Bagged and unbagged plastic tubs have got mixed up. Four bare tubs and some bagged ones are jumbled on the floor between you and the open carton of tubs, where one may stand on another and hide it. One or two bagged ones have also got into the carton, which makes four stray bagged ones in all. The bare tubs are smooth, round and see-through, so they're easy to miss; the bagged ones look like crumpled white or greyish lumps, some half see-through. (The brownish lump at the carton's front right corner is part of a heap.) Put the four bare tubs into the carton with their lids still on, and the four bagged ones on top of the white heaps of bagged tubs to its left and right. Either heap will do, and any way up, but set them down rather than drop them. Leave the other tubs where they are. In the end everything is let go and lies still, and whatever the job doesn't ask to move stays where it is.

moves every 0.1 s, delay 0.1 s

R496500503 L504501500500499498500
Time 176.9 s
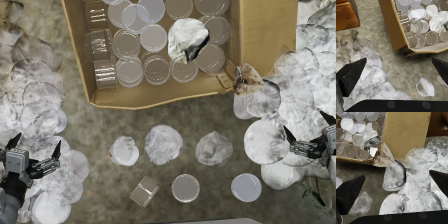C579 R583732292471559575593498537102e599686146 L418733281513557581599500484101e434691133

R493501507500499499500 L508503500500497496500
R487499513499499498500 L515504501499496493500e501494496
R483497518499499498500e526505520 L520504501499495491500e498492496
R477493524500497498500e534507528 L527508499498494490500
R475495525499496497500 L531509498497493488500
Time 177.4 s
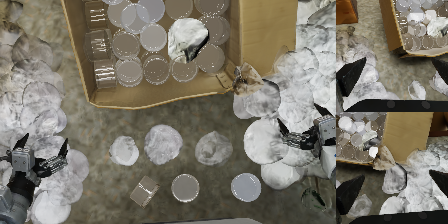C579 R578732298473561574593496537102e606688153 L424735281513556582599489492101e435690132

R473495527499497497500 L535507501497494488500e503498498
R472495528499497497500e555492554 L534506503496495490500e493496499
R471498526499496497500e567473565 L536509500494498492500
R472503523498495495500 L536508501495498493500
R472506522497496495500 L535506504495498494500e494510508
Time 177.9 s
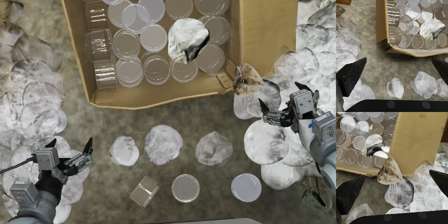C579 R566730311473565571591492542102e628686178 L439741281514561578596473504101e437691133

R472506524497496495500e535482579 L535507504494499495500e486511511
R472508523498495494500e526482579 L536508504493501497500
R473509523498496494500 L535508505493502497500
R473511522497496494500 L535509505492503498500e440510535
R473510523498495494500e500490571 L533511504491504500500e442514544
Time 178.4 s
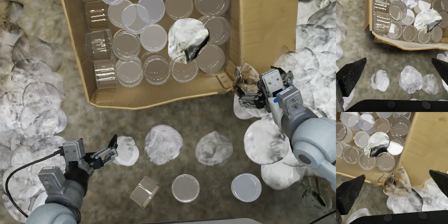C579 R552735322475571566587487547102e640681214 L454746282517570570594467510101e427698141

R475511523498495493500 L534511505492505501500
R475513523498495493500 L533512505492505502500
R473514523498495493500 L532515505491505502500e468523561
R475515522498496493500e481488561 L530515506491506503500e474522564
R476516522497496493500 L528517506492507504500
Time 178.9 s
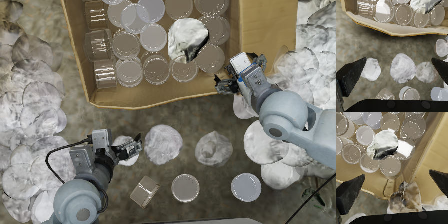C579 R538742332478577560582481554102e636678245 L469753284519581555595471510101e407707166

R478517522498496493500 L528517506492507504500
R479518522498496493500 L527520505491506504500e499519557
R479520520497496493500e472488544 L524521506492506505500e501516555
R480520522498497494500 L522523505493506506500
R481520523498497494500 L522524504494506506500
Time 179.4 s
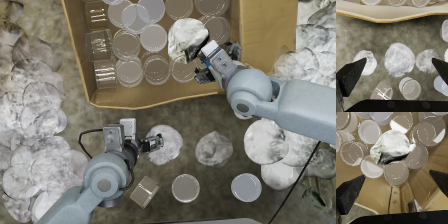C579 R525752341483582555575475561102e623674269 L482763285517590540598480504101e406717193

R482523520498497495500e469493532 L521526502494506505500e508508539
R483522522499498495500 L519528501494506506500e506505539
R485524521498498495500 L515529501495506507500
R484525520498498495500e467496525 L515530500495506506500
R486525522498498496500e466494524 L511532499496505507500e507502527
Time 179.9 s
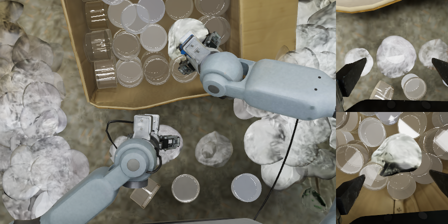C579 R514764351487585551570472566102e608674283 L492777286511595529599490495101e412722209

R487525522499498496500 L508532500497504507500e504499528
R496515516500500497500 L504519500498503504500
R496515512499500498500e480492512 L502517500499502503500
R496519511499499498500e477489514 L502519500500502504500e498495519
R496517514500498497500 L503521498499502504500e497494524
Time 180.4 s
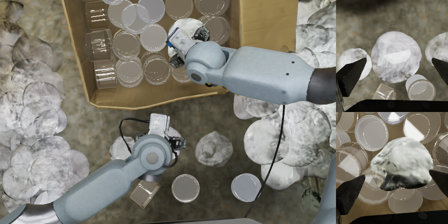C579 R509774358489587548567470568102e595672291 L495788286505597525600497490101e414723218

R501510509 L500512501500502503500
R501508507 L499510501
R500510505e485488509 L500510500e493492516
R499512504e482485511 L499511500e491489521
R502507507 L497508502
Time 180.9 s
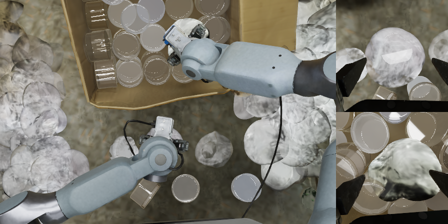C579 R507780362490587548566470569102e588669294 L496795285503597524599500489101e412720226

R503506506 L498507501
R501506504 L499507500e495491517
R499507502e487491506 L499507501e494488521
R499507502e485489507 L497506502
R501503504 L499505500
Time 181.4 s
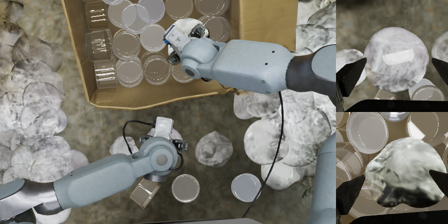C579 R507783363490587548566470569102e583666296 L496798285503597524599500489101e409716233

R502501504 L499503500e499495509
Le498495509
L498500502
hold
hold
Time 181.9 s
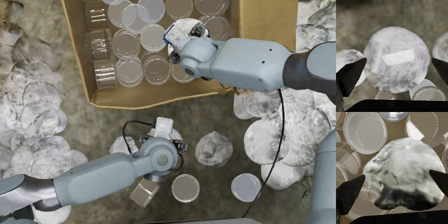C579 R508784364490587548565469569102e581665297 L496799285502597524599501489101e409715235

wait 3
R500502502 L501503500
R500505503 L501505500
R501506504 L501507500
R501508503e490499503 L501507499e500495512
R500508503e489498503 L501508499e500494513
R501506504 L499507501
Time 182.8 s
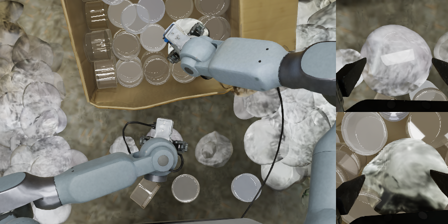C579 R507786366490587548566469569102e579665298 L496802285503597524599500489101e409714236

R502505505 L499508501
R501506504 L501507500
R500508502 L501507499
R500507502 L501507499e502498507
R500505501 L501506498e501497508
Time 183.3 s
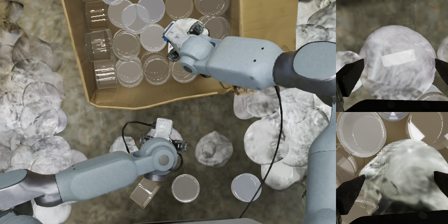C579 R507789368490587548565469569102e576666298 L496805286502597524599501489101e409713238

R500505502 L501504500
R500506502 L501505500
R500505501 L501504500
R501503500499500499460 L501502500500500501460
R500500499499500499460 L502499500500500500460
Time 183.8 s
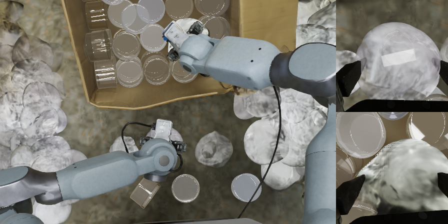C579 R507791369490587548565469569098e575668298 L495808285502597524599501489097e409713240

R501500499500500500460 L501499499500500500460
R501501500500500500460 L500500500500500500460
R501501500500500500460 L500500500499500500460
R501501500500500500460 L500500500499500500460
hold
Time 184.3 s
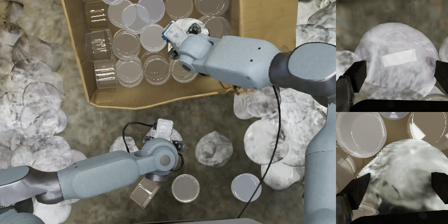C579 R507791369491587548565469569087e575667298 L496807286502597524599501489086e410713240

hold
hold
R501494496 L499494499
R501487493 L499488499
R501475489 L493484499501498500490
R500468486 L489483499501497499490
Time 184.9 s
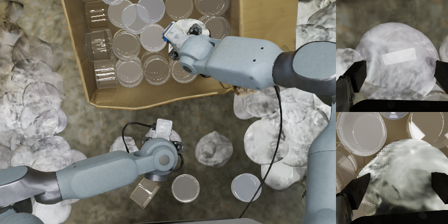C579 R508787367491587548565469569086e577665298 L495805285501597523599502489086e409712240

R499477491 L492490499
R499478489500501501490 L492491498500498499490
R503472485500504501490 L487489496500497500490
R501467485500504501490e512476500 L484488495500497500490
R501467484500505502490e512474499 L485487494500497499490
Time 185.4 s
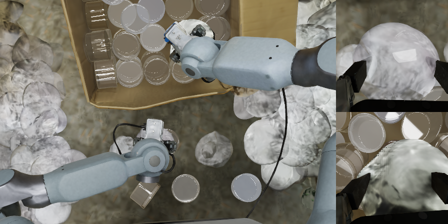C579 R509775361492587548568470567086e584657298 L488800284500597524600502494086e403709237

R506467484500506502490 L483486494500496499490
R508474486500505502490 L486488496501496500490
R508474485500505502490 L485487495501496500490
R512473481500507503490 L481486493500495499490e482485492
R508481488500505502490e510483496 L486490496500496499490
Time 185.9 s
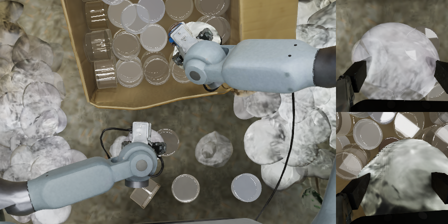C579 R513761353495587548576472559086e592648296 L479795281498597524600502501086e396704233

R509483486500505502490e510483495 L486488498501496499490
R516479483500507502490 L482485495500495499490
R522477479500509503490 L475483494500493500490
R521478479500510504490 L477483493500493500490
R522481478500510504490 L477484492500493500490
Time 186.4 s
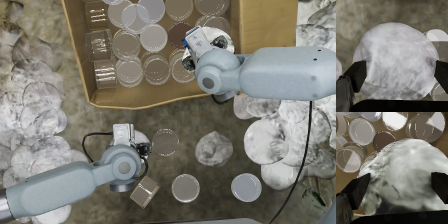C579 R522751345498587548585476547086e601642292 L468788279496597523599502512086e388697229

R523482479500511504490 L477484493501492499490
R525485478499512504490 L476484493501491499490
R525486479499512504490 L476485493500491500490
R526488479499512504490e529506478 L477485493500491500490
R527489479500513504490e529509476 L476485493500491499490
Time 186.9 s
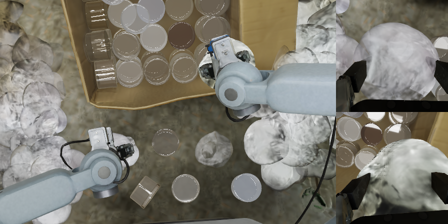C579 R535744336502588547594482528086e614640283 L455781275492597523596502527086e380688222

R528493478499514504490 L475485493500491499490
R527496477499513505490 L475486494501491500490
R529496479500514505490 L476487493501490500490
R530498479499514504490 L476487492500490500490
R530500478498514504490 L475487493500491500490
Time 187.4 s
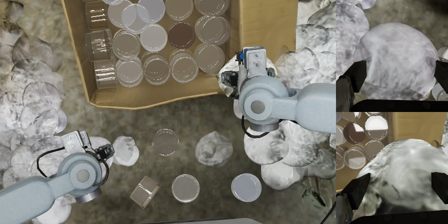C579 R551740326507589546599490503086e627642270 L442775272488597521590502544086e374676214

R531501479499514504490 L474488493501491499490
R531503479499514504490 L473490493500491500490
R531504479499513504490 L473491492500491500490
R531505480499513504490 L474492494501491500490
R531507480499513504490 L472493492500491500490
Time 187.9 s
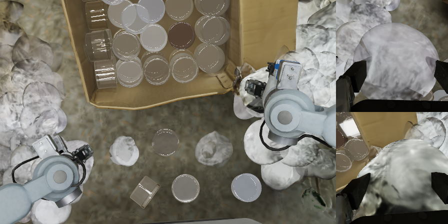C579 R567741317512590542598497479086e638644255 L428771268485597519581501558086e369662207

R530508481499513504490 L473495492500492500490
R531509481499512504490 L471496492500492500490
R531510482499511503490 L471499492500492500490
R532511482499512503490 L470500493500493501490
R531513483499511503490 L470503491500493501490
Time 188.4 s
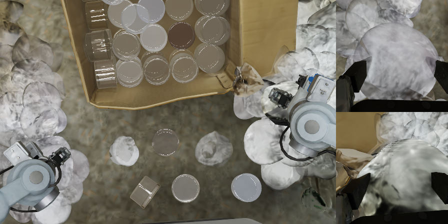C579 R584745309514591538591503458086e645646237 L414769264483597517572501569086e368649200

R531514483499510503490 L471506490500493500490
R532516484499510503490 L471509490500494500490
R532518485499509502490 L471511490499494501490
R531520486499508502490 L472515490499494501490
R530522487499508502490 L474517492500494501490
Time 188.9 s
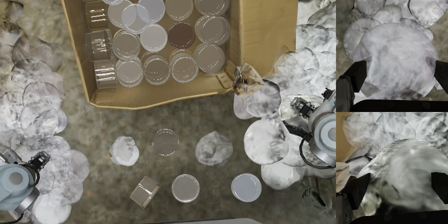C579 R599753302515592535582508443086e648647221 L400773261481597515564500577086e368641197

R519514492499505501490 L484511493499496501490
R515514495499505500490 L489511494499497500490
R514517497500505501490 L491514496500497499490
R516519494499504501490 L489516495
R510511495 L494509496
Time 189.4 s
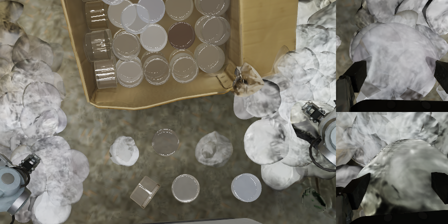C579 R608761299516593533576510436086e648647217 L392779259480597514558501581086e368642198

R506510499500502500490 L498508498500499500490
R503511501 L500509499
R503512500499501500490 L500510498
R503510500 L499508499
R503508500 L499507499
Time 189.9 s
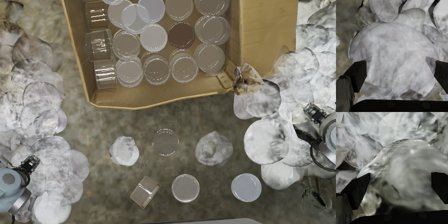C579 R611766299516593532574510434086e648647220 L391784258480597513557501582086e368644199

R502507499500501500490 L500506499500499500490
R502507500 L501506499
R502507500 L501506499
R502506500499501500490 L500505498
R501504499 L500502499
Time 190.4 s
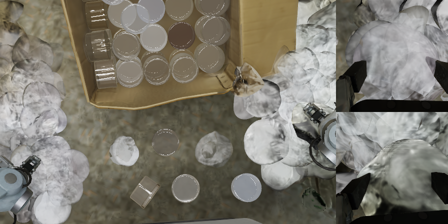C579 R611769300517593532573510433086e647647223 L391787258480597513556501583086e368647200

hold
hold
hold
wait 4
R500499500500500500517 L501499500500500500516
R500498499500500500517 L501498500500500500516
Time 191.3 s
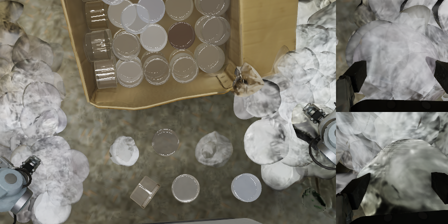C579 R612770300517593532573510433087e647647223 L391787258480597513556501583086e368646199

R499491498500500500514 L500489500500500500514
R498485496500500500505 L499480500500500500505
R495476496 L503468503500501500500
R493471493500499501500 L509461505500503500500
R489472491500498501500 L519462509501504500500
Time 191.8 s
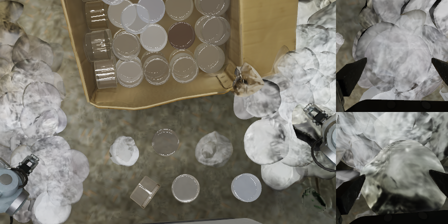C579 R611764297517594530573509432101e648647217 L391778257480597512557502582101e368641197

R488475488500498500500 L525467511501504499500
R484481485499497500500 L531475511500504499500
R482485484499497501500 L531479512500504499500
R481490482499497501500 L536484513501504499500
R481493481499497501500 L535487513501504499500
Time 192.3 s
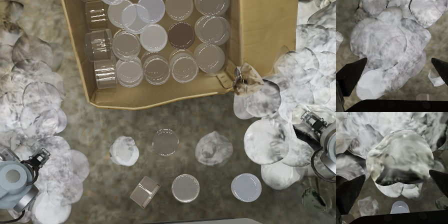C579 R605754290515594529576508435101e648647207 L404765261480597512563503578101e369640197

R480498479498497501500 L537491513501505499500
R480502478498497500500e501494506 L536493514501506499500
R480506479498497500500e501494512 L537497513500506499500
R480508479497496501500 L536499514500506499500
R481510480497496501500 L536502513500506499500
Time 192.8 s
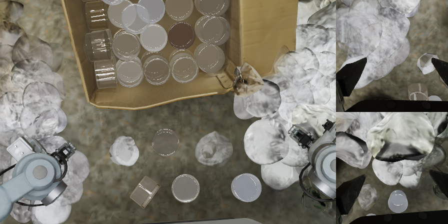C579 R595755280513595528579507438101e648646209 L421762266482598513569503572101e369655203

R481512480497496501500 L536504513501506499500e509546517
R481515480497496501500 L536506512500506499500e511546517
R483516481497496500500 L534509508499505499500
R484517481497496500500 L532510510500506499500
R484517482497496501500 L532512510499507499500
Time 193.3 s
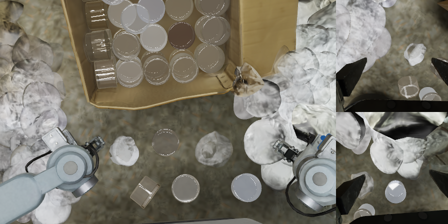C579 R587761272511596525582505443101e648647219 L439765271485598515577502564101e374676213

R485519482496496501500 L532513510499506500500
R487520484497496500500 L531514510500506500500
R487520485497496500500 L531516509499507499500e517520527
R487521484497496500500 L529517508499506500500e517516528
R489522485497496500500e494517522 L528517510500506500500
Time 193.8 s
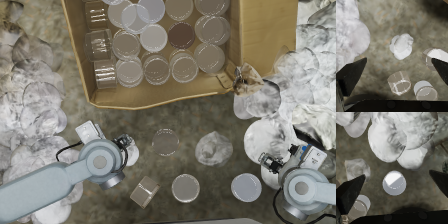C579 R579771265508597521586504448101e646651233 L456772276488598516584501554101e382691224

R489523485497496500500e494518518 L529518509499506500500
R490523486497497501500 L528519509499506500500
R489522487497496501500 L528519510500505500500e520511527
R491523488497497500500 L527521508500505500500e520508528
R491524488498497500500 L526521509499505501500
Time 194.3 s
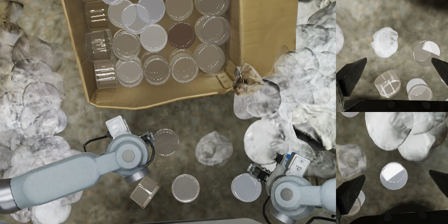C579 R573782258506598517589503454101e642660243 L472781280491598516589501545101e393700236

R492525488498497500500 L525522509499505501500
R492525487498497500500e492524506 L525522510500505501500
R493525489498498500500e492524502 L523524508500504501500e522507520
R493525489498498500500 L524525507499504500500e522505521
R493525491498498500500 L521526508500503501500
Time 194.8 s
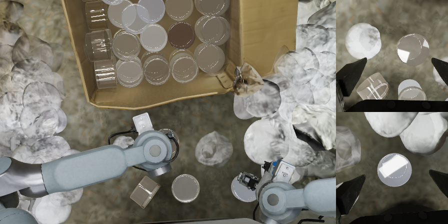C579 R568794253505599514591502458101e637671249 L486793283493598516593501538101e404706245

R494526492498498500500 L520528508500503501500
R498516496e497515494 L511518504
R500514498e499513490 L504518502499501501500e508499509
R500516497500499500500 L506520502500502500500e509499510
R499517497 L506521504
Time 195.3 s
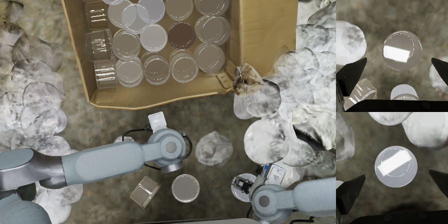C579 R566804250504599512592501460101e634679250 L494803285494599516594501533101e413709250

R500510498 L502512503
R500508499 L499510502
R500509500e500508493 L499512500
R500509501e500508491 L498513499e503498505
R502507500 L499511499e503497507
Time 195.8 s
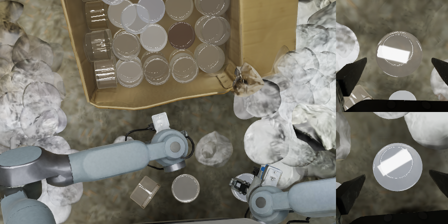C579 R565809249503599512592502462101e632683250 L496810286494598516595501533101e415710252

R502505500 L498507502500501501500
R500505500 L498506502
R499505501 L499507502
R500505501 L499507501
R500504500e501505493 L499506500
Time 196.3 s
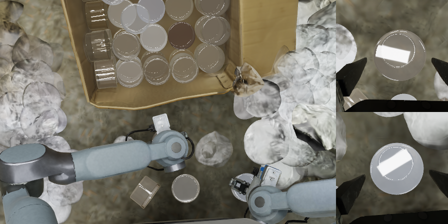C579 R565812250504599512592501461101e632684248 L496813286493598516595501532101e417709253

R500503500e502504492 L499504499
L499502500
R502500501 Le500497504
Le500497504
hold
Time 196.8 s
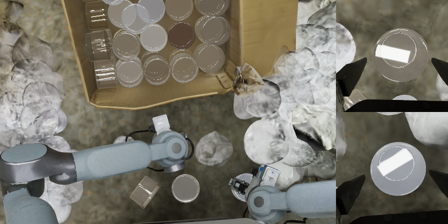C579 R565813249503599512592502461101e632686247 L495815286493598516595501532101e417709253

hold
hold
hold
hold
hold
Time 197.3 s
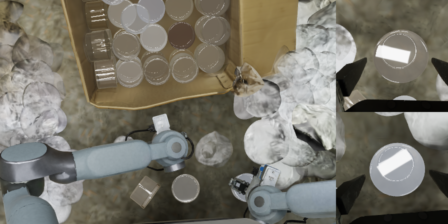C579 R565813250504599512592501461101e632686247 L495815286493598516595501532101e417709254

hold
R501503499 L502502500
R501506499 L504504501
R501508499 L503506500
R499508500 L500508499
R499508500 L499509498
R499508500 L499509497
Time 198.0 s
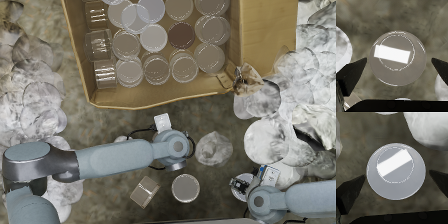C579 R566816250504599512592501461101e631687246 L496817287493598516595501532101e419710254

R500508499e499507493 L500509497
R499508499e499507492 L499509497
R500508499 L499508498
R500507500 L499508498
R499505500 L500506498
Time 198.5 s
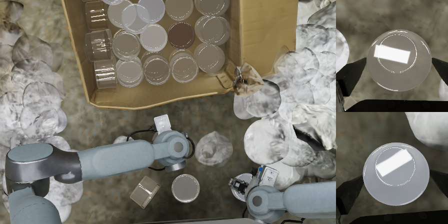C579 R566819250504599512592501461101e631689245 L496820287493598516595501532101e420711254

R499505499 L500506497
R499507499 L500507498
R499506499 L500506497
R499502500499500500460 L499503498499500500460
R499499500499500500460 L500500498499501500460
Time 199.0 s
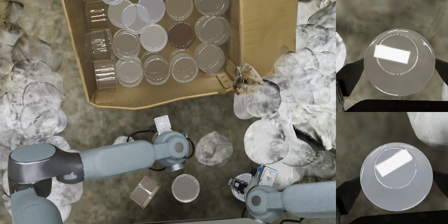C579 R566821250504599512592501461097e630690245 L496823287493598516595501532097e421711253

R499499501500500500460e501502494 L500499498500500500460
R499500500500500500460e501502494 L500499499500500500460
R499500498500501500460 L500500499500500500460e499497503
hold
hold
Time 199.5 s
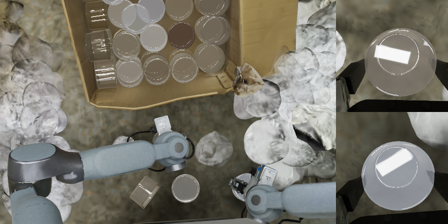C579 R566821250504599512592501461093e630691243 L496823286493599516595501532093e421711254

hold
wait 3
R499492500500499501490 L500494500
R499484500 L500489500
R498471500500495502490 L499480500501501499490
R493463499501492504490 L499474499
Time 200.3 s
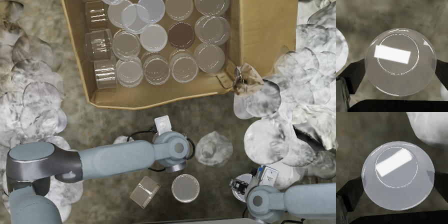C579 R565817249503599512593502463093e632688242 L496820286493598516595501531093e419710254

R488453500501491505490 L499466498502502499490
R483447501501490505490e517472485 L501461498503502498490
R479446508503490504490e514476486 L499459498504502498490
R478449511503492504490 L498458499504502498490
R478454514503492503490 L497458501505503499490
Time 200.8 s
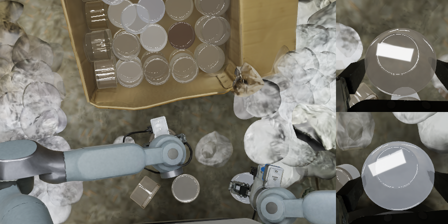C579 R559794250494599513597509479093e639676238 L495803285495598520596499529093e412704255

R480457520504493502490 L497459503505503499490
R480461522504494501490 L496459504505503499490
R481464523504495501490 L494460506505502499490
R481469524504495501490e497503505 L494461509506502499490
R483472525504495500490e496506506 L494462511506502500490
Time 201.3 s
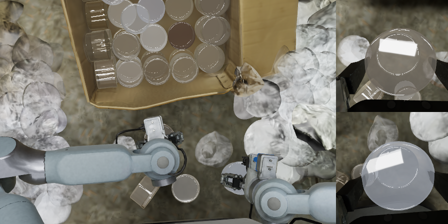C579 R549774258491598517599511490093e640672240 L492783286497596529597496524093e405696256

R483475526504496500490 L493465513505502500490e490477511
R483475527504496500490 L493467516506502500490e490474512
R484476530505496499490 L491471517506502501490
R485478532506497499490 L492475515505502501490
R485480532506497499490 L492479516504502501490
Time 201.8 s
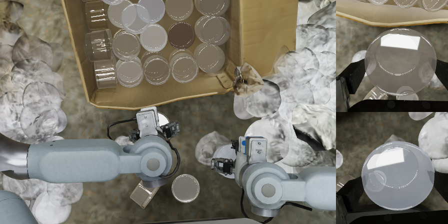C579 R541762270491597522600510498093e637675247 L488768293497593538598495521093e400687260

R485481533505497499490 L492480517504502500490e492477507
R486484535505497499490 L491483519504501500490e493475508
R487485537506497499490 L490485520504501501490
R488487536506498498490 L490489520504501501490
R488488537505498498490 L490491521504501501490
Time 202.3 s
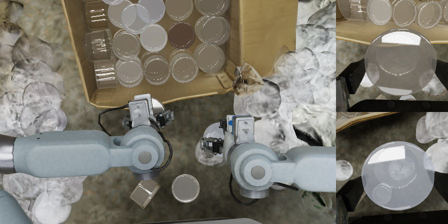C579 R534754285492595530600508504093e630678256 L484759302498590544598494517093e396678262

R489490538505498498490 L490494524504501501490e496484504
R491492539506499498490 L490496525504501501490e497484505
R491495538505499499490e488493521 L488501525504500502490
R491496538505499499490e488490521 L488505524503500502490
R493498540505499498490 L490509522503501502490
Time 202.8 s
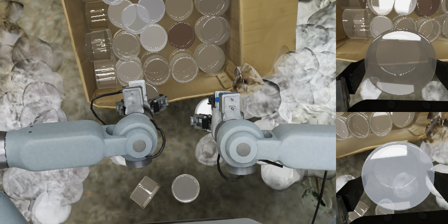C579 R528750302493593537600505508093e624678266 L481757313498587550599494514093e394673262

R493501538505499498490 L489511522503500502490
R494505539505500498490 L490515519502500501490
R495507538505500498490 L491517518502500501490
R497510537504500498490 L492520515502500502490
R498513536504500499490e490497511 L493521515502500502490
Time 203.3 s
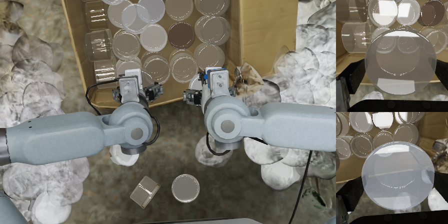C579 R524752319494590544600501510093e617678273 L477763323497584555599496513093e394673262

R500517534504501499490e491499509 L494522513
R503521532504501499490 L493523512501500502490
R504526528503501499490 L493523511502500502490
R506530524503501499490 L494525509
R507532518503501499490 L494526509501500501490
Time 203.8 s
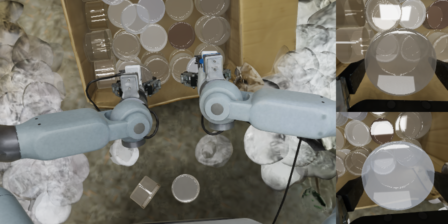C579 R523762335495586550600500509093e613680276 L475773330496582557599497512093e397677263

R509534514503501500490 L495525509501500502490
R507523507 L496516504
R507521504 L497514504e503511497
R504520506502500500490 L498514505501500501490e503512496
R506523505e498515492 L497516504
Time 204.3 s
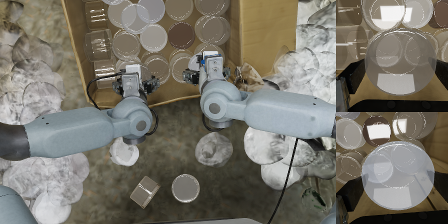C579 R525774340495584554600501509093e612684275 L474781334494581559599499511093e400681264

R505515502e499512493 L499510502
R502511503 L498508503
R500509506501501501490 L499508503
R501511505 L498509503
R502510504 L498508502
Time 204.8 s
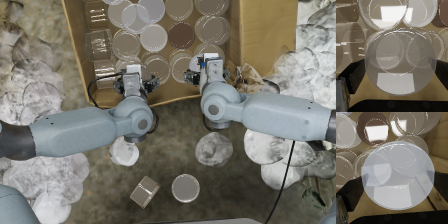C579 R526781341495584555600501508093e610688273 L473786336494580559599499511093e401684264

R501507504 L499507501
R501506504 L499506501
R501506503 L499505501
R501507503 L498506501
R501506503 L499505500
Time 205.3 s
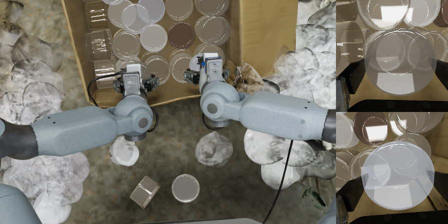C579 R526784343495584555600501508093e609689273 L473788337494580559599499511093e402685264

R501503502 L499504500
R501501501 L499503499
L499502499
L499502498
L499502498
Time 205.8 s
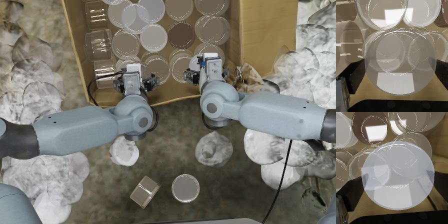C579 R526785343495584555600501508093e609690273 L473789337494580559599499511093e403685264

L499502499
L499502499
L499502499
R500499500501500500514 L499501498500500500514
R500498499501500500510 L499500498500500500510
R501492494500500500508 L500495495500500500508
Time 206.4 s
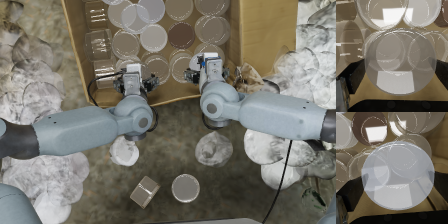C579 R526785344495583555600501508096e609690273 L473789337494580559599499511095e402685264

R502485492 L501487495
R501477488499500500500 L502479493
R498470486498500501500 L502474492500499500500
R493470481498501501500 L502472488499498499500
R491472477497501500500e504501496 L503472486498498498500
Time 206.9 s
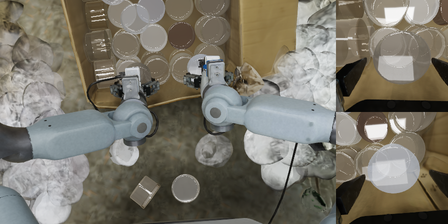C579 R527776337496585553600501507101e612687272 L472783332492581558599500513101e400683262

R488478472496501501500e501504496 L501475484498498498500e489497491
R488482471496501501500 L501477483498498499500e490499491
R489488468496501501500 L501483479497497499500
R488490467496501501500 L501486477497497498500
R490495464495502501500 L499489477497497498500
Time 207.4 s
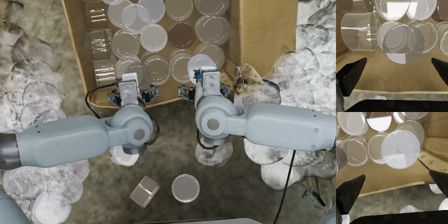C579 R522768323497588547600501504101e612688271 L472773322491584553598500517101e395681259

R490497464494502501500 L497492475496497498500
R492500464494502500500 L497495475496496498500
R493501465494502501500 L496498475496496498500
R494505464493502501500 L497501475495496498500
R496506464493502500500e495502503 L496503476495496498500
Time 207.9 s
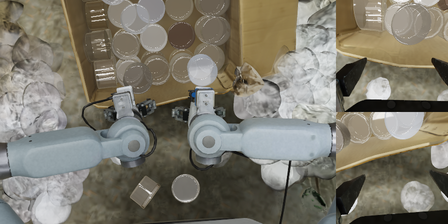C579 R519768306498593538600503500101e610691271 L470772309490588546597498524101e392680255

R495508464493502500500e495500505 L496506478495495498500
R497509466493502500500 L495508477495495498500
R498510467493502500500 L495510479495495498500
R498512465493502500500 L495512479495495499500
R498514465492502501500e496501503 L495514481495495499500
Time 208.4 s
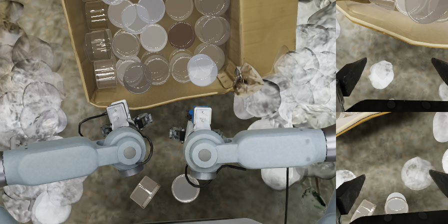C579 R517773289499596526600503495101e608694271 L467777298489592537595498532101e390682251

R499515465492502501500e496498505 L495516481495495498500
R500515471494502500500 L494518483495495498500e498500497
R498516469494502500500 L494518484495496499500e499500499
R498518468493502500500 L493518487496496500500
R499519468493502500500e493503503 L494519488496496499500
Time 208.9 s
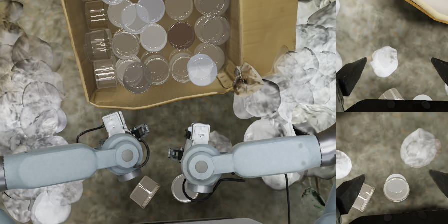C579 R516781273498599514600503491101e606696270 L465786289489596527592499540101e389683249

R499521470494502500500e491502505 L495522486495496499500
R500521473495502499500 L494522488496496499500
R499523473495502499500 L495523489497496499500
R498524471495502500500 L496524489497497499500
R498526474495502500500e491509498 L496524491496497500500
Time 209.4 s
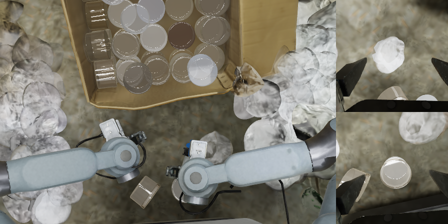C579 R515792259498600504599502487101e602700270 L463797282490597520589499545101e389687247

R498528476496501499500e490508499 L496524492497497500500
R501517488 L498514497
R501517491498501500500 L498513497498498500500
R499519493498501500500 L500514500
R501521492497501499500e494505499 L499515500499499500500
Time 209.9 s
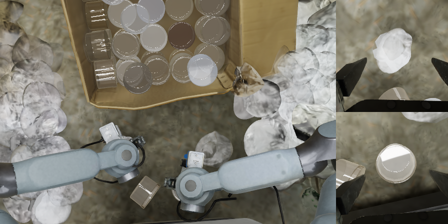C579 R514802251498600499599502485101e599704268 L462806279490598515587501549101e391690246

R500512495e495501503 L499508500e501507495
R502510500 L500507501e501506495
R500511502 L500507502
R501511501 L500507503
R502509499 L500505502
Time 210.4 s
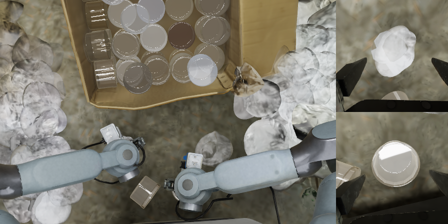C579 R513809249498600496599501484101e597706267 L461811278490598514587502549101e392693245

R501508500 L501504502
R500508500 L500504502
R500507500 L501504502
R501507500 L500504501
R501505499 L500503501
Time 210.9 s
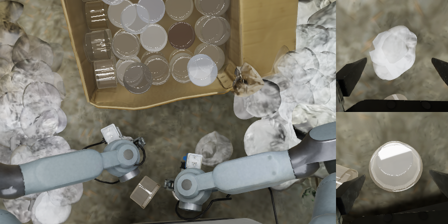C579 R514813249499600496599501484101e596707267 L462814279490598514587501549101e393694245

R501503500 L500501502
L501500502
L501499502
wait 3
R499503500 L502502502
R498505500 L504504503
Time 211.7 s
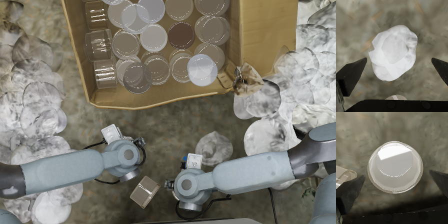C579 R514814249499600496599501484101e596707266 L462815279490598514587502549101e394695245

R498507500 L503506502
R500507500 L501507500
R501507500 L499508499
R501508500 L500508499
R500508500 L499508499
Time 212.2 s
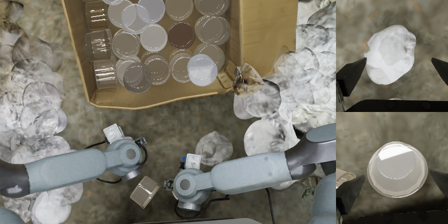C579 R513817249499600496599501484101e595709266 L463817280490598515587501549101e395696245

R501508500 L500508499
R501507499 L500508499
R501507499 L500508499
R500505499 L499506499
R501505500 L499505498
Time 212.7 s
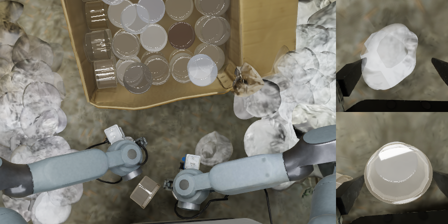C579 R513820249499600496599501484101e594710265 L463821280490598515587501549101e397698245

R500505500 L500506498
R501504500 L500505499
R500501500500500500460 L500502499499500500460
R501500500500500500460 L500500499500500500460
R501499500500500500460 L501499500500499500460e499502496
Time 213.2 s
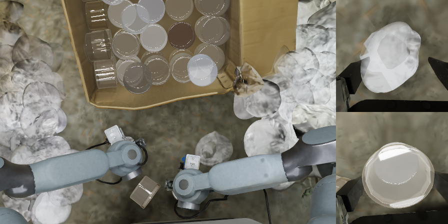C579 R513822249499600496599501484093e593710265 L462822279490598514587502549090e397699245

R500500500500500500460 L500500500500499499460
R500500500500500500460 L500501500500500499460
R501500500500500500460 L500501500500500500460
hold
hold
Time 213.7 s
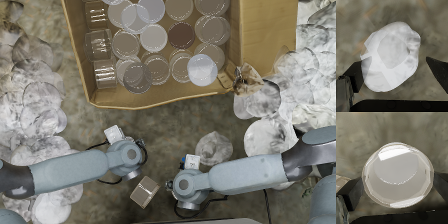C579 R513822249499600496599501484092e594710265 L463822279490599514587501549087e397699244

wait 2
R500491500 L500497500
R500483501 L500492500
R498472505502500501490 L499486499
R497465508503500501490 L497482501500498500490
R497473506 L498486501
R496474509502499501490e506493504 L498485501
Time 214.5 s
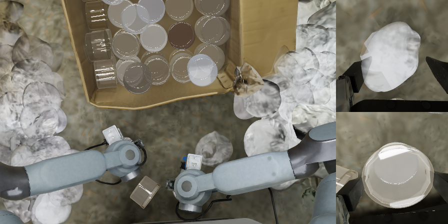C579 R513811250498600498599501485092e596707267 L462818278490599514586502550087e395697243

R498470514503499501490 L496483498501498499490
R495465516503499502490 L495481498e489493491
R495466518 L495481497500498500490
R495467520502500501490 L495481496500497500490
R495472520503500501490 L496483496
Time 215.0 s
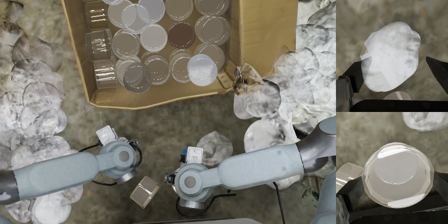C579 R512796256497600502599503486092e599701271 L459810277489598514585502553087e390693241

R495471522503499500490e497479520 L494481497500498499490
R496469524e496475523 L492477496500497499490
R494468531503498501490 L491476496501496500490
R494471530503498501490 L492476495501496500490
R496474530503499500490 L492478494500496499490e488490486
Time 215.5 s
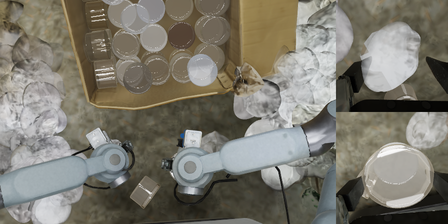C579 R510782267497600505599504489092e598692279 L454800274488598513582502557087e385688237

R495475531503499500490e495471520 L491478494500496499490e488489485
R495476532503499500490e494467522 L491481492500496499490
R494476535504498500490 L491482491500496499490
R495479535504498500490 L489483492500495500490
R495480535503499500490 L487484492500495501490
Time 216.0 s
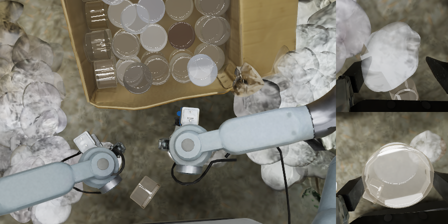C579 R508770281497600509600504492092e597680286 L449791270488599513578501563087e379682231

R495482535503499500490e495475513 L492484493500496500490
R495483537503499500490e494474513 L491485494500496500490
R495485539504498499490 L490486495500496499490
R495486538504499499490 L489486494500497499490
R494488538504499500490 L488486494501497500490
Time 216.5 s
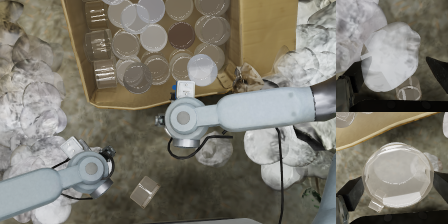C579 R506762297497599513600503495092e596671291 L443784266487599511573502568087e375676225

R495489539503499500490 L490487493501496500490
R495492538503499500490 L489489492500496500490
R494492539504499500490 L488490492500497499490
R494495539504499499490 L487491491500497499490
R494496540504499499490 L487492490500496500490
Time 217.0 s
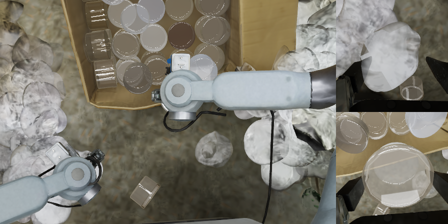C579 R503759315497598518600503499092e593667293 L437779262487598511569501573087e372668218

R495499540503499500490 L487494489500496500490
R496501540503499500490 L487494489500497500490
R496503539504499499490 L486496488500497500490
R495505538504499499490 L487497488
R496509537504499500490 L485500487499497500490
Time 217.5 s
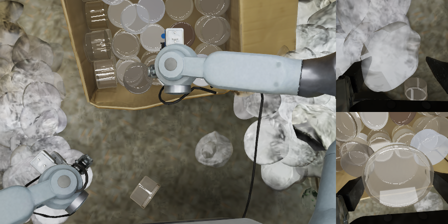C579 R500759333497597524600502502092e588666295 L430776258486598511565501576087e369661211

R498512537504499500490e490510501 L485501487499497500490
R499516533503499499490e489513500 L485502487499497500490
R497520530503500500490 L485503486
R497522529504500500490 L486505487500498500490
R499525528504499499490 L485507488500497500490
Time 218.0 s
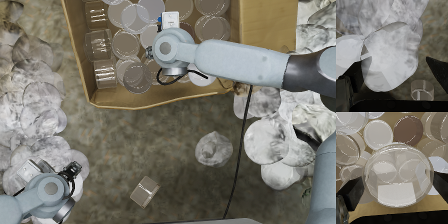C579 R498766350497595531600502505092e582670296 L423777252486598510562501579087e368654205

R500529524504499499490 L485509488
R501531521504500500490e489522495 L485510488499498500490
R502531516504500500490e491524493 L488511490499498500490
R500528511503500500490 L491511493
R498521509503499500490 L494510494499498501490
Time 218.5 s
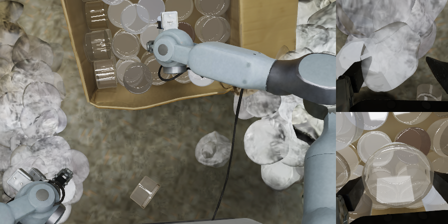C579 R498780361496592538600501508092e577678294 L417781248486599510559500581087e368650202

R500512505 L497506496
R501510504 L499506498
R499510506 L499506499
R499510506e495512496 L500506499
R500509504501500500490e497512495 L500505499
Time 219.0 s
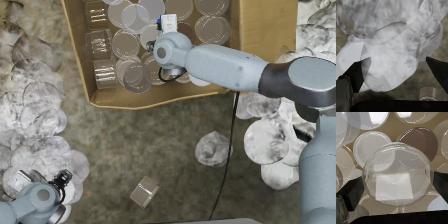C579 R498786364496591540600501509092e574681294 L415784247485598509558501581087e368652203

R499508502 L500505499
R498506502 L499504499
R499505503 L499504499
R499506503 L500504499
R499506503 L500503499
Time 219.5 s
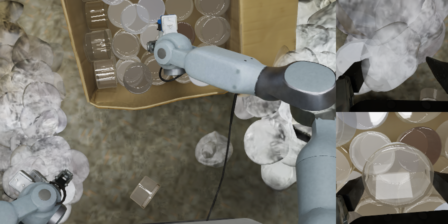C579 R498789365496591541600501509092e572684292 L415786247485598509558501582087e368653204

R499503501
hold
hold
hold
R500499500501500500514 L500500500500500500516
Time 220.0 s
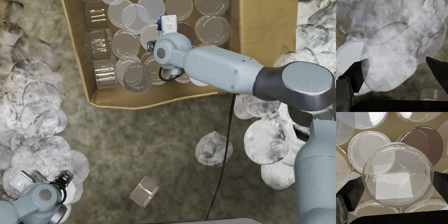C579 R498790366496591541600501509092e572685292 L415787247485598509558501582087e368653204

R500498499501500500511 L500498500500500500516
R500492495500500500509 L500491500500500500513
R501485493 L500483500500500500505
R501474489 L503473503500503499500
R500467485500501501500 L505466503500507499500
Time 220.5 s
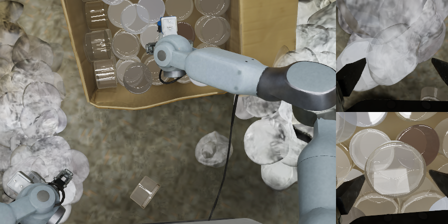C579 R498787363496591541600500509102e575684292 L415783246485599508559502581101e368651202

R501466480499502501500e522497496 L512464505500510500500
R501466477499502501500e522500494 L519465505500512500500
R503472473498502502500 L525471506500513499500
R504476471498502502500 L525477505500513499500
R508479472499503501500 L528483505500513499500
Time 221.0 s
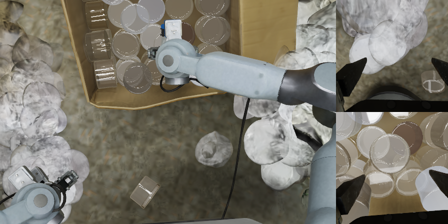C579 R501772352498592539600501504102e585681291 L422768246487599509573504568101e368645198

R508480471499503501500 L529486504499513499500
R510484469498502501500 L530490504499514499500
R511487468498502501500 L530493505500515499500
R512492468498503501500 L530497502499516499500
R512495466497504501500 L528499501499516499500
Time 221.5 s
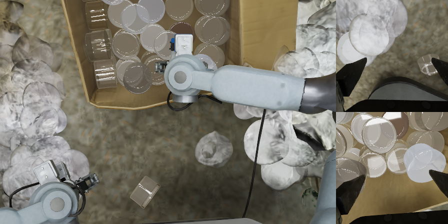C579 R508765337499593536600502499102e595680288 L436763247490599509588505548101e368653204

R513500465497504500500 L527502501499516499500
R513502466497504501500 L526504500499516499500
R514505466497504501500e514494495 L524507500498516500500e506529515
R516508466496504500500e513492496 L522508500498515500500e508530514
R514509468497503500500 L522510499498515499500
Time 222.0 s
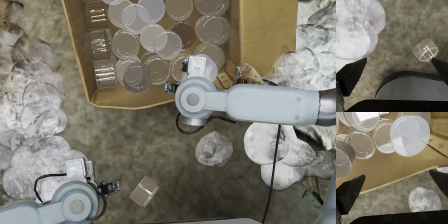C579 R515766321501595531600502490102e602680284 L449765248493599509598505520101e370665214

R515511469497504500500 L521511499499516500500
R515515468497504500500 L520513498498516500500
R515516469497504500500e510499494 L520515496498515500500
R514519469497504501500e509498495 L518516499498515500500
R515519471497504500500 L519517497498516500500
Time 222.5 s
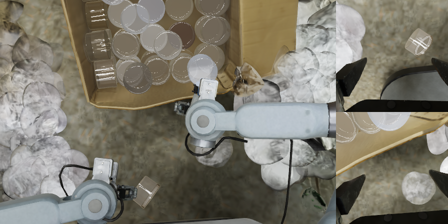C579 R522773306502597526599502483102e607680280 L460772247497600508600504492101e375678222

R515521473497504500500 L518519499499515500500
R513523473497503500500 L518520498498514500500
R513524474497503500500 L517521498498514500500e514514524
R513525474497503500500 L517522499499514500500e515511526
R513528476498503500500 L514524499499513501500
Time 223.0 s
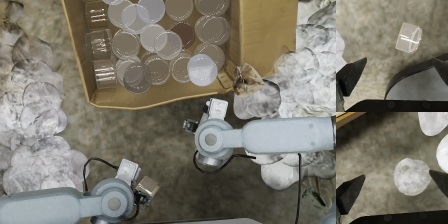C579 R529784294503598522597502477102e611683276 L471781245500600505594502466101e382687230

R513529478498503500500e503508492 L513525498499512501500
R512531480497503500500e501509493 L512527499499511501500
R512532483498503499500 L511528498498511501500e517506526
R508520490 L505517498499506500500e511497526
R504519493499502500500 L500515503501505501500
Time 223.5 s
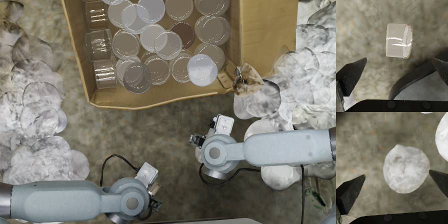C579 R534798284504598518596501473102e612688271 L478794244501600503585501448101e390693240

R501520496 L501517502500506501500
R505522495499502500500 L503518500499506501500
R503513496 L500510501500503500500e508494519
R501511499 L499509500e508491521
R499511500 L497509503
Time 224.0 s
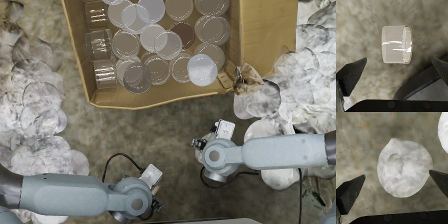C579 R536806282504598517595501470102e611692269 L480800244501600503581501442101e394692247

R500512500 L498509502500501501500
R501510500e499508494 L499507502
R500508500e499508494 L499506502e507495513
R500507499 L499506500e508494515
R501507501 L498505503
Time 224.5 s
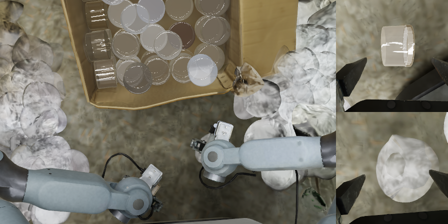C579 R536811282504598517596501470102e610695268 L480804244501600503581501441101e396691252

R499507501 L498505502
R500506501 L499504502
R499503500 L499502502e504497508
L499501501e504497507
L499500502
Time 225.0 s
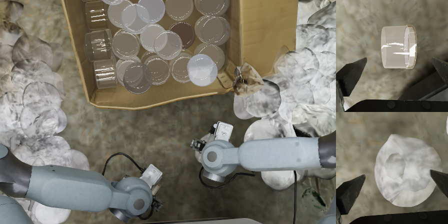C579 R536813282504598517595501470102e609696267 L479806244501600503581501441101e398690255

hold
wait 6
R500502500 L501503500
R500505500 L501505499
R500507500 L501507498500499500480
R501507500 L501508497499498500480
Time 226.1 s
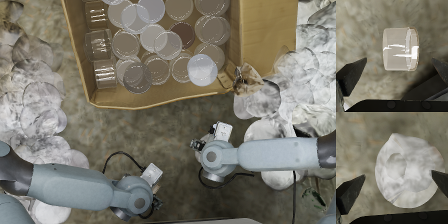C579 R535814282504598517595501470102e609697267 L479807245500600503581502441099e399690256

R501507500 L501508498499498500485e506502505
R501508500 L501508499e506501505
R500508500 L500508500
R501507499 L500508501
R501507499 L501508500
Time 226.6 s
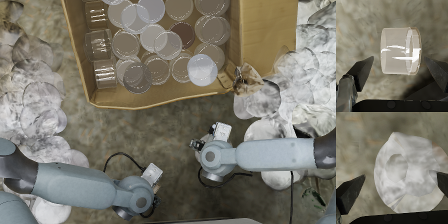C579 R535818283504598517595502470102e608698267 L480811245500600503582501443082e401691257

R501507499 L501507498
R501505499 L500505498
R501505499 L500505498
R500505500 L501507498
R500504500 L501506497
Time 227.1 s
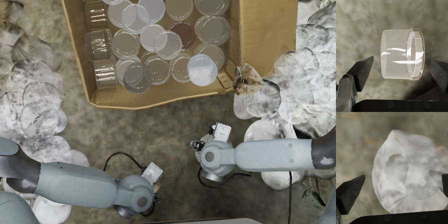C579 R535820283504598517595501470102e607699267 L480814245500600503582501443082e402692257

R500501499499500500460 L500502497500500500460
R500500499499500500460 L500499498500500500460
R500499500500500500460 L501499498500500500460
R501500500500500500460 L501500498500500500460
R501500500500500500460 L501500498500500500460
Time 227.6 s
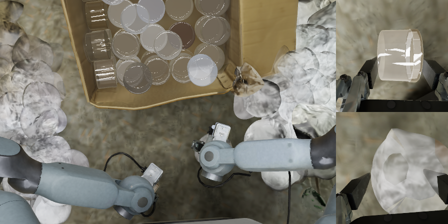C579 R535821283504599517595501470087e607700267 L479815245500600503582502443061e402693257

R500500500500500500460 L501500497500500499460
L501499497
L500500498e502498503
Le503499504
hold
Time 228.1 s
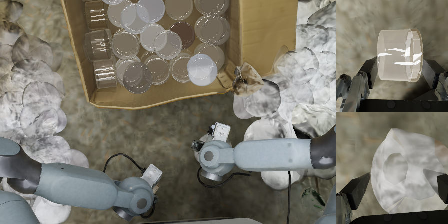C579 R535821283504599517595501470087e607699267 L480815244500600503582501443061e402693257

hold
hold
R500496500 L500491502
R500491500 L500483502500498501490
R502483501500501500490 L502473506501494500490
R503478503500502500490 L505467512503491500490
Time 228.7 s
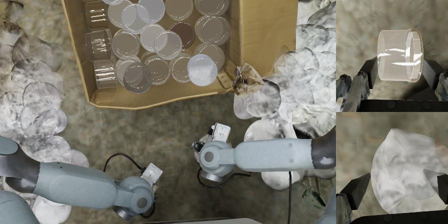C579 R535819282504599516595501470087e607699267 L479810245499600503584502445061e401691258

R503472503499504500490 L505460519505489499490
R504467504499505500490 L507457523506488498490e486492490
R505466505500505501490e517488494 L506458525506488497490e486492490
R506466505500505501490e518489492 L508460524506489496490
R507468503499506501490 L506463525506490497490
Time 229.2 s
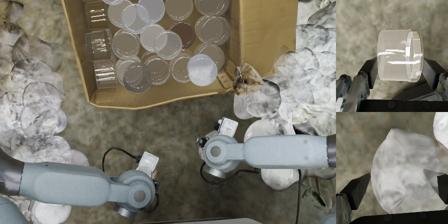C579 R538805283506599515593500463087e613693266 L480792256499599512593505464061e395686255

R507468503499506501490 L506466527507490497490
R509468506500506500490 L506469527507491497490
R510469505500506500490 L505471525507492496490
R511471505500507500490 L505472527507492496490
R512473506501507500490 L504473527507492497490
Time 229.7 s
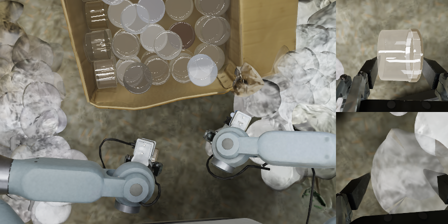C579 R544790284507599512588499453087e621686264 L482776269501597524598504481061e392682255

R512475506501506501490 L505475529508492497490
R513477504500506501490 L505476529508492496490
R514480505500506500490 L505478530508493496490
R514482505501505500490 L505479532508493497490e503490511
R515485505501504500490 L505481533508493497490e506490513
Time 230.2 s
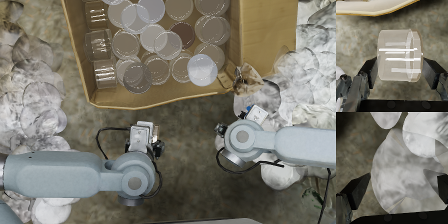C579 R551780286508599512583500444087e627679260 L484765283502593537600500495061e392680256

R516486504500504500490 L505482534508494498490
R517488505500504500490 L505485534507494498490
R518490506501504500490e511483493 L508486536507494497490
R519493505501504500490e510484492 L507490537507495498490
R521495505501504499490 L508493537507495499490
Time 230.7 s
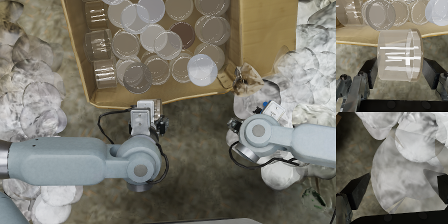C579 R559775288509599512578500438087e633673256 L486757300501588548600495506061e395677261

R521498504500504499490 L509498537506496499490e515497516
R519500504500503500490 L510501537505496499490e516497517
R520502506501503500490 L510507536505497500490
R521504505501503500490 L512511533504498501490
R520507503500503500490 L513517529503498501490
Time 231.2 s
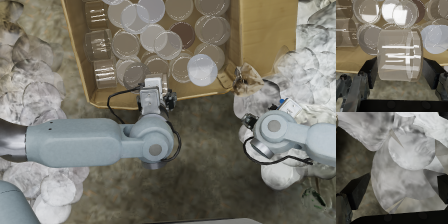C579 R569775290510599512575501433087e637668250 L491757318499582557599493511061e403678268

R520508503500503499490 L514522526502499501490
R519509503 L513528521501499502490
R519510502500502500490 L512530518501499503490
R516512501500503500490 L511531512500500503490
R513512500 L508528509500501503490
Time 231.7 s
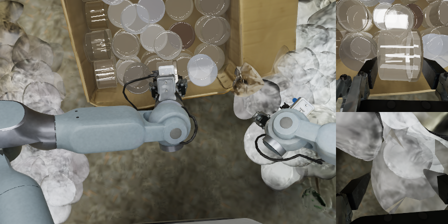C579 R577779292510599513572501431087e640666246 L499768329497580560599495512061e413683273

R508511499 L505523507500501503490
R505506499 L503514503
R503505499 L501512503
R501506500 L501512503500500501490e507499504
R501507499 L500512503e508499504
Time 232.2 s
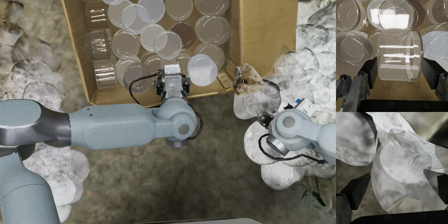C579 R580783292511599513571501429087e640666245 L501776333495580560599498511061e419687274

R500505499 L500509503
R500504499 L499507504
R500504500 L500507502499500501490
R500505500 L502507501
R500505500 L502508501
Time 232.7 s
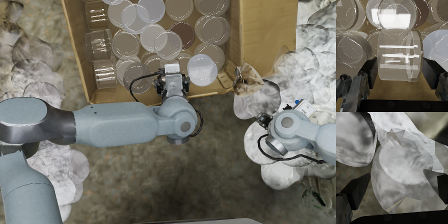C579 R580785292511599512571501429087e639667246 L500780335494580560599499512061e421687275

R501504499 L501507500
R502502499 L500505499
R502501499 L500504498
R502501499 L500504498
R502501499 L500504498
R502500499 L500504498
R502500499 L500504498
L501503497
L501503497
R501499500500501499516 L500503497500501501540
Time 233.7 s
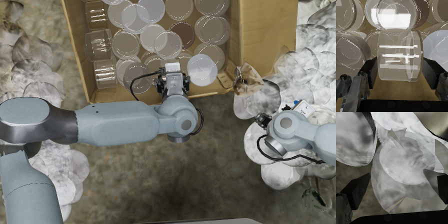C579 R580786292511599513571501430087e639668246 L501781336494580560599499512061e422687275

R501498500500501499516 L501502497500501501540
R501490500500500500514 L501494493499500500537
R498482502501500501505 L502485491499500500519
R497470503 L503473488500501500505
R495463503 L503466486
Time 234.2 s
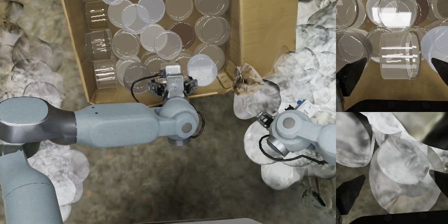C579 R582782291512599512570500429102e640666245 L501778332493581559599501511101e421686276

R495455504 L504459482
R494449504 L505454479500502499500
R494466505 L505469487
R494487505 L504487496
R496498501 L500498500
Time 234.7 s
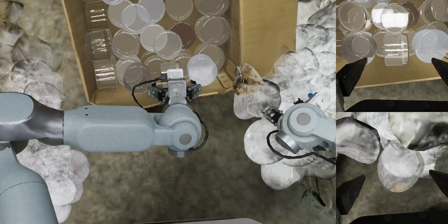C579 R581764292512599512570501429102e643659240 L502762325494581559600500509101e417680277

R497499501
R497499501
R497499501
R498499501
R498499502
R499499501
hold
Re500505498
Re500505498
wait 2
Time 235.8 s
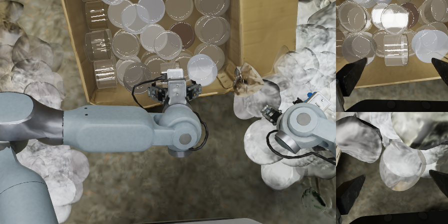C579 R580764292511599513570502429102e643660239 L502762325494581559600500509101e417680277

hold
hold
hold
hold
hold
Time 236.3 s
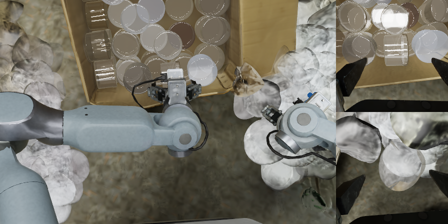C579 R580764292511599513570501429102e643660239 L502762325494581559600500509101e417680277

hold
hold
hold
hold
hold
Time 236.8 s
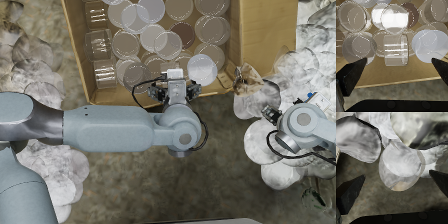C579 R581764292511599513570501429102e643660239 L502762325494581559600500509101e417680277

hold
hold
hold
hold
hold
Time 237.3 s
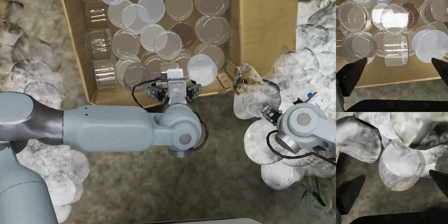C579 R581764292511599513570501429102e643660239 L502762325494581559600500509101e417680277

done
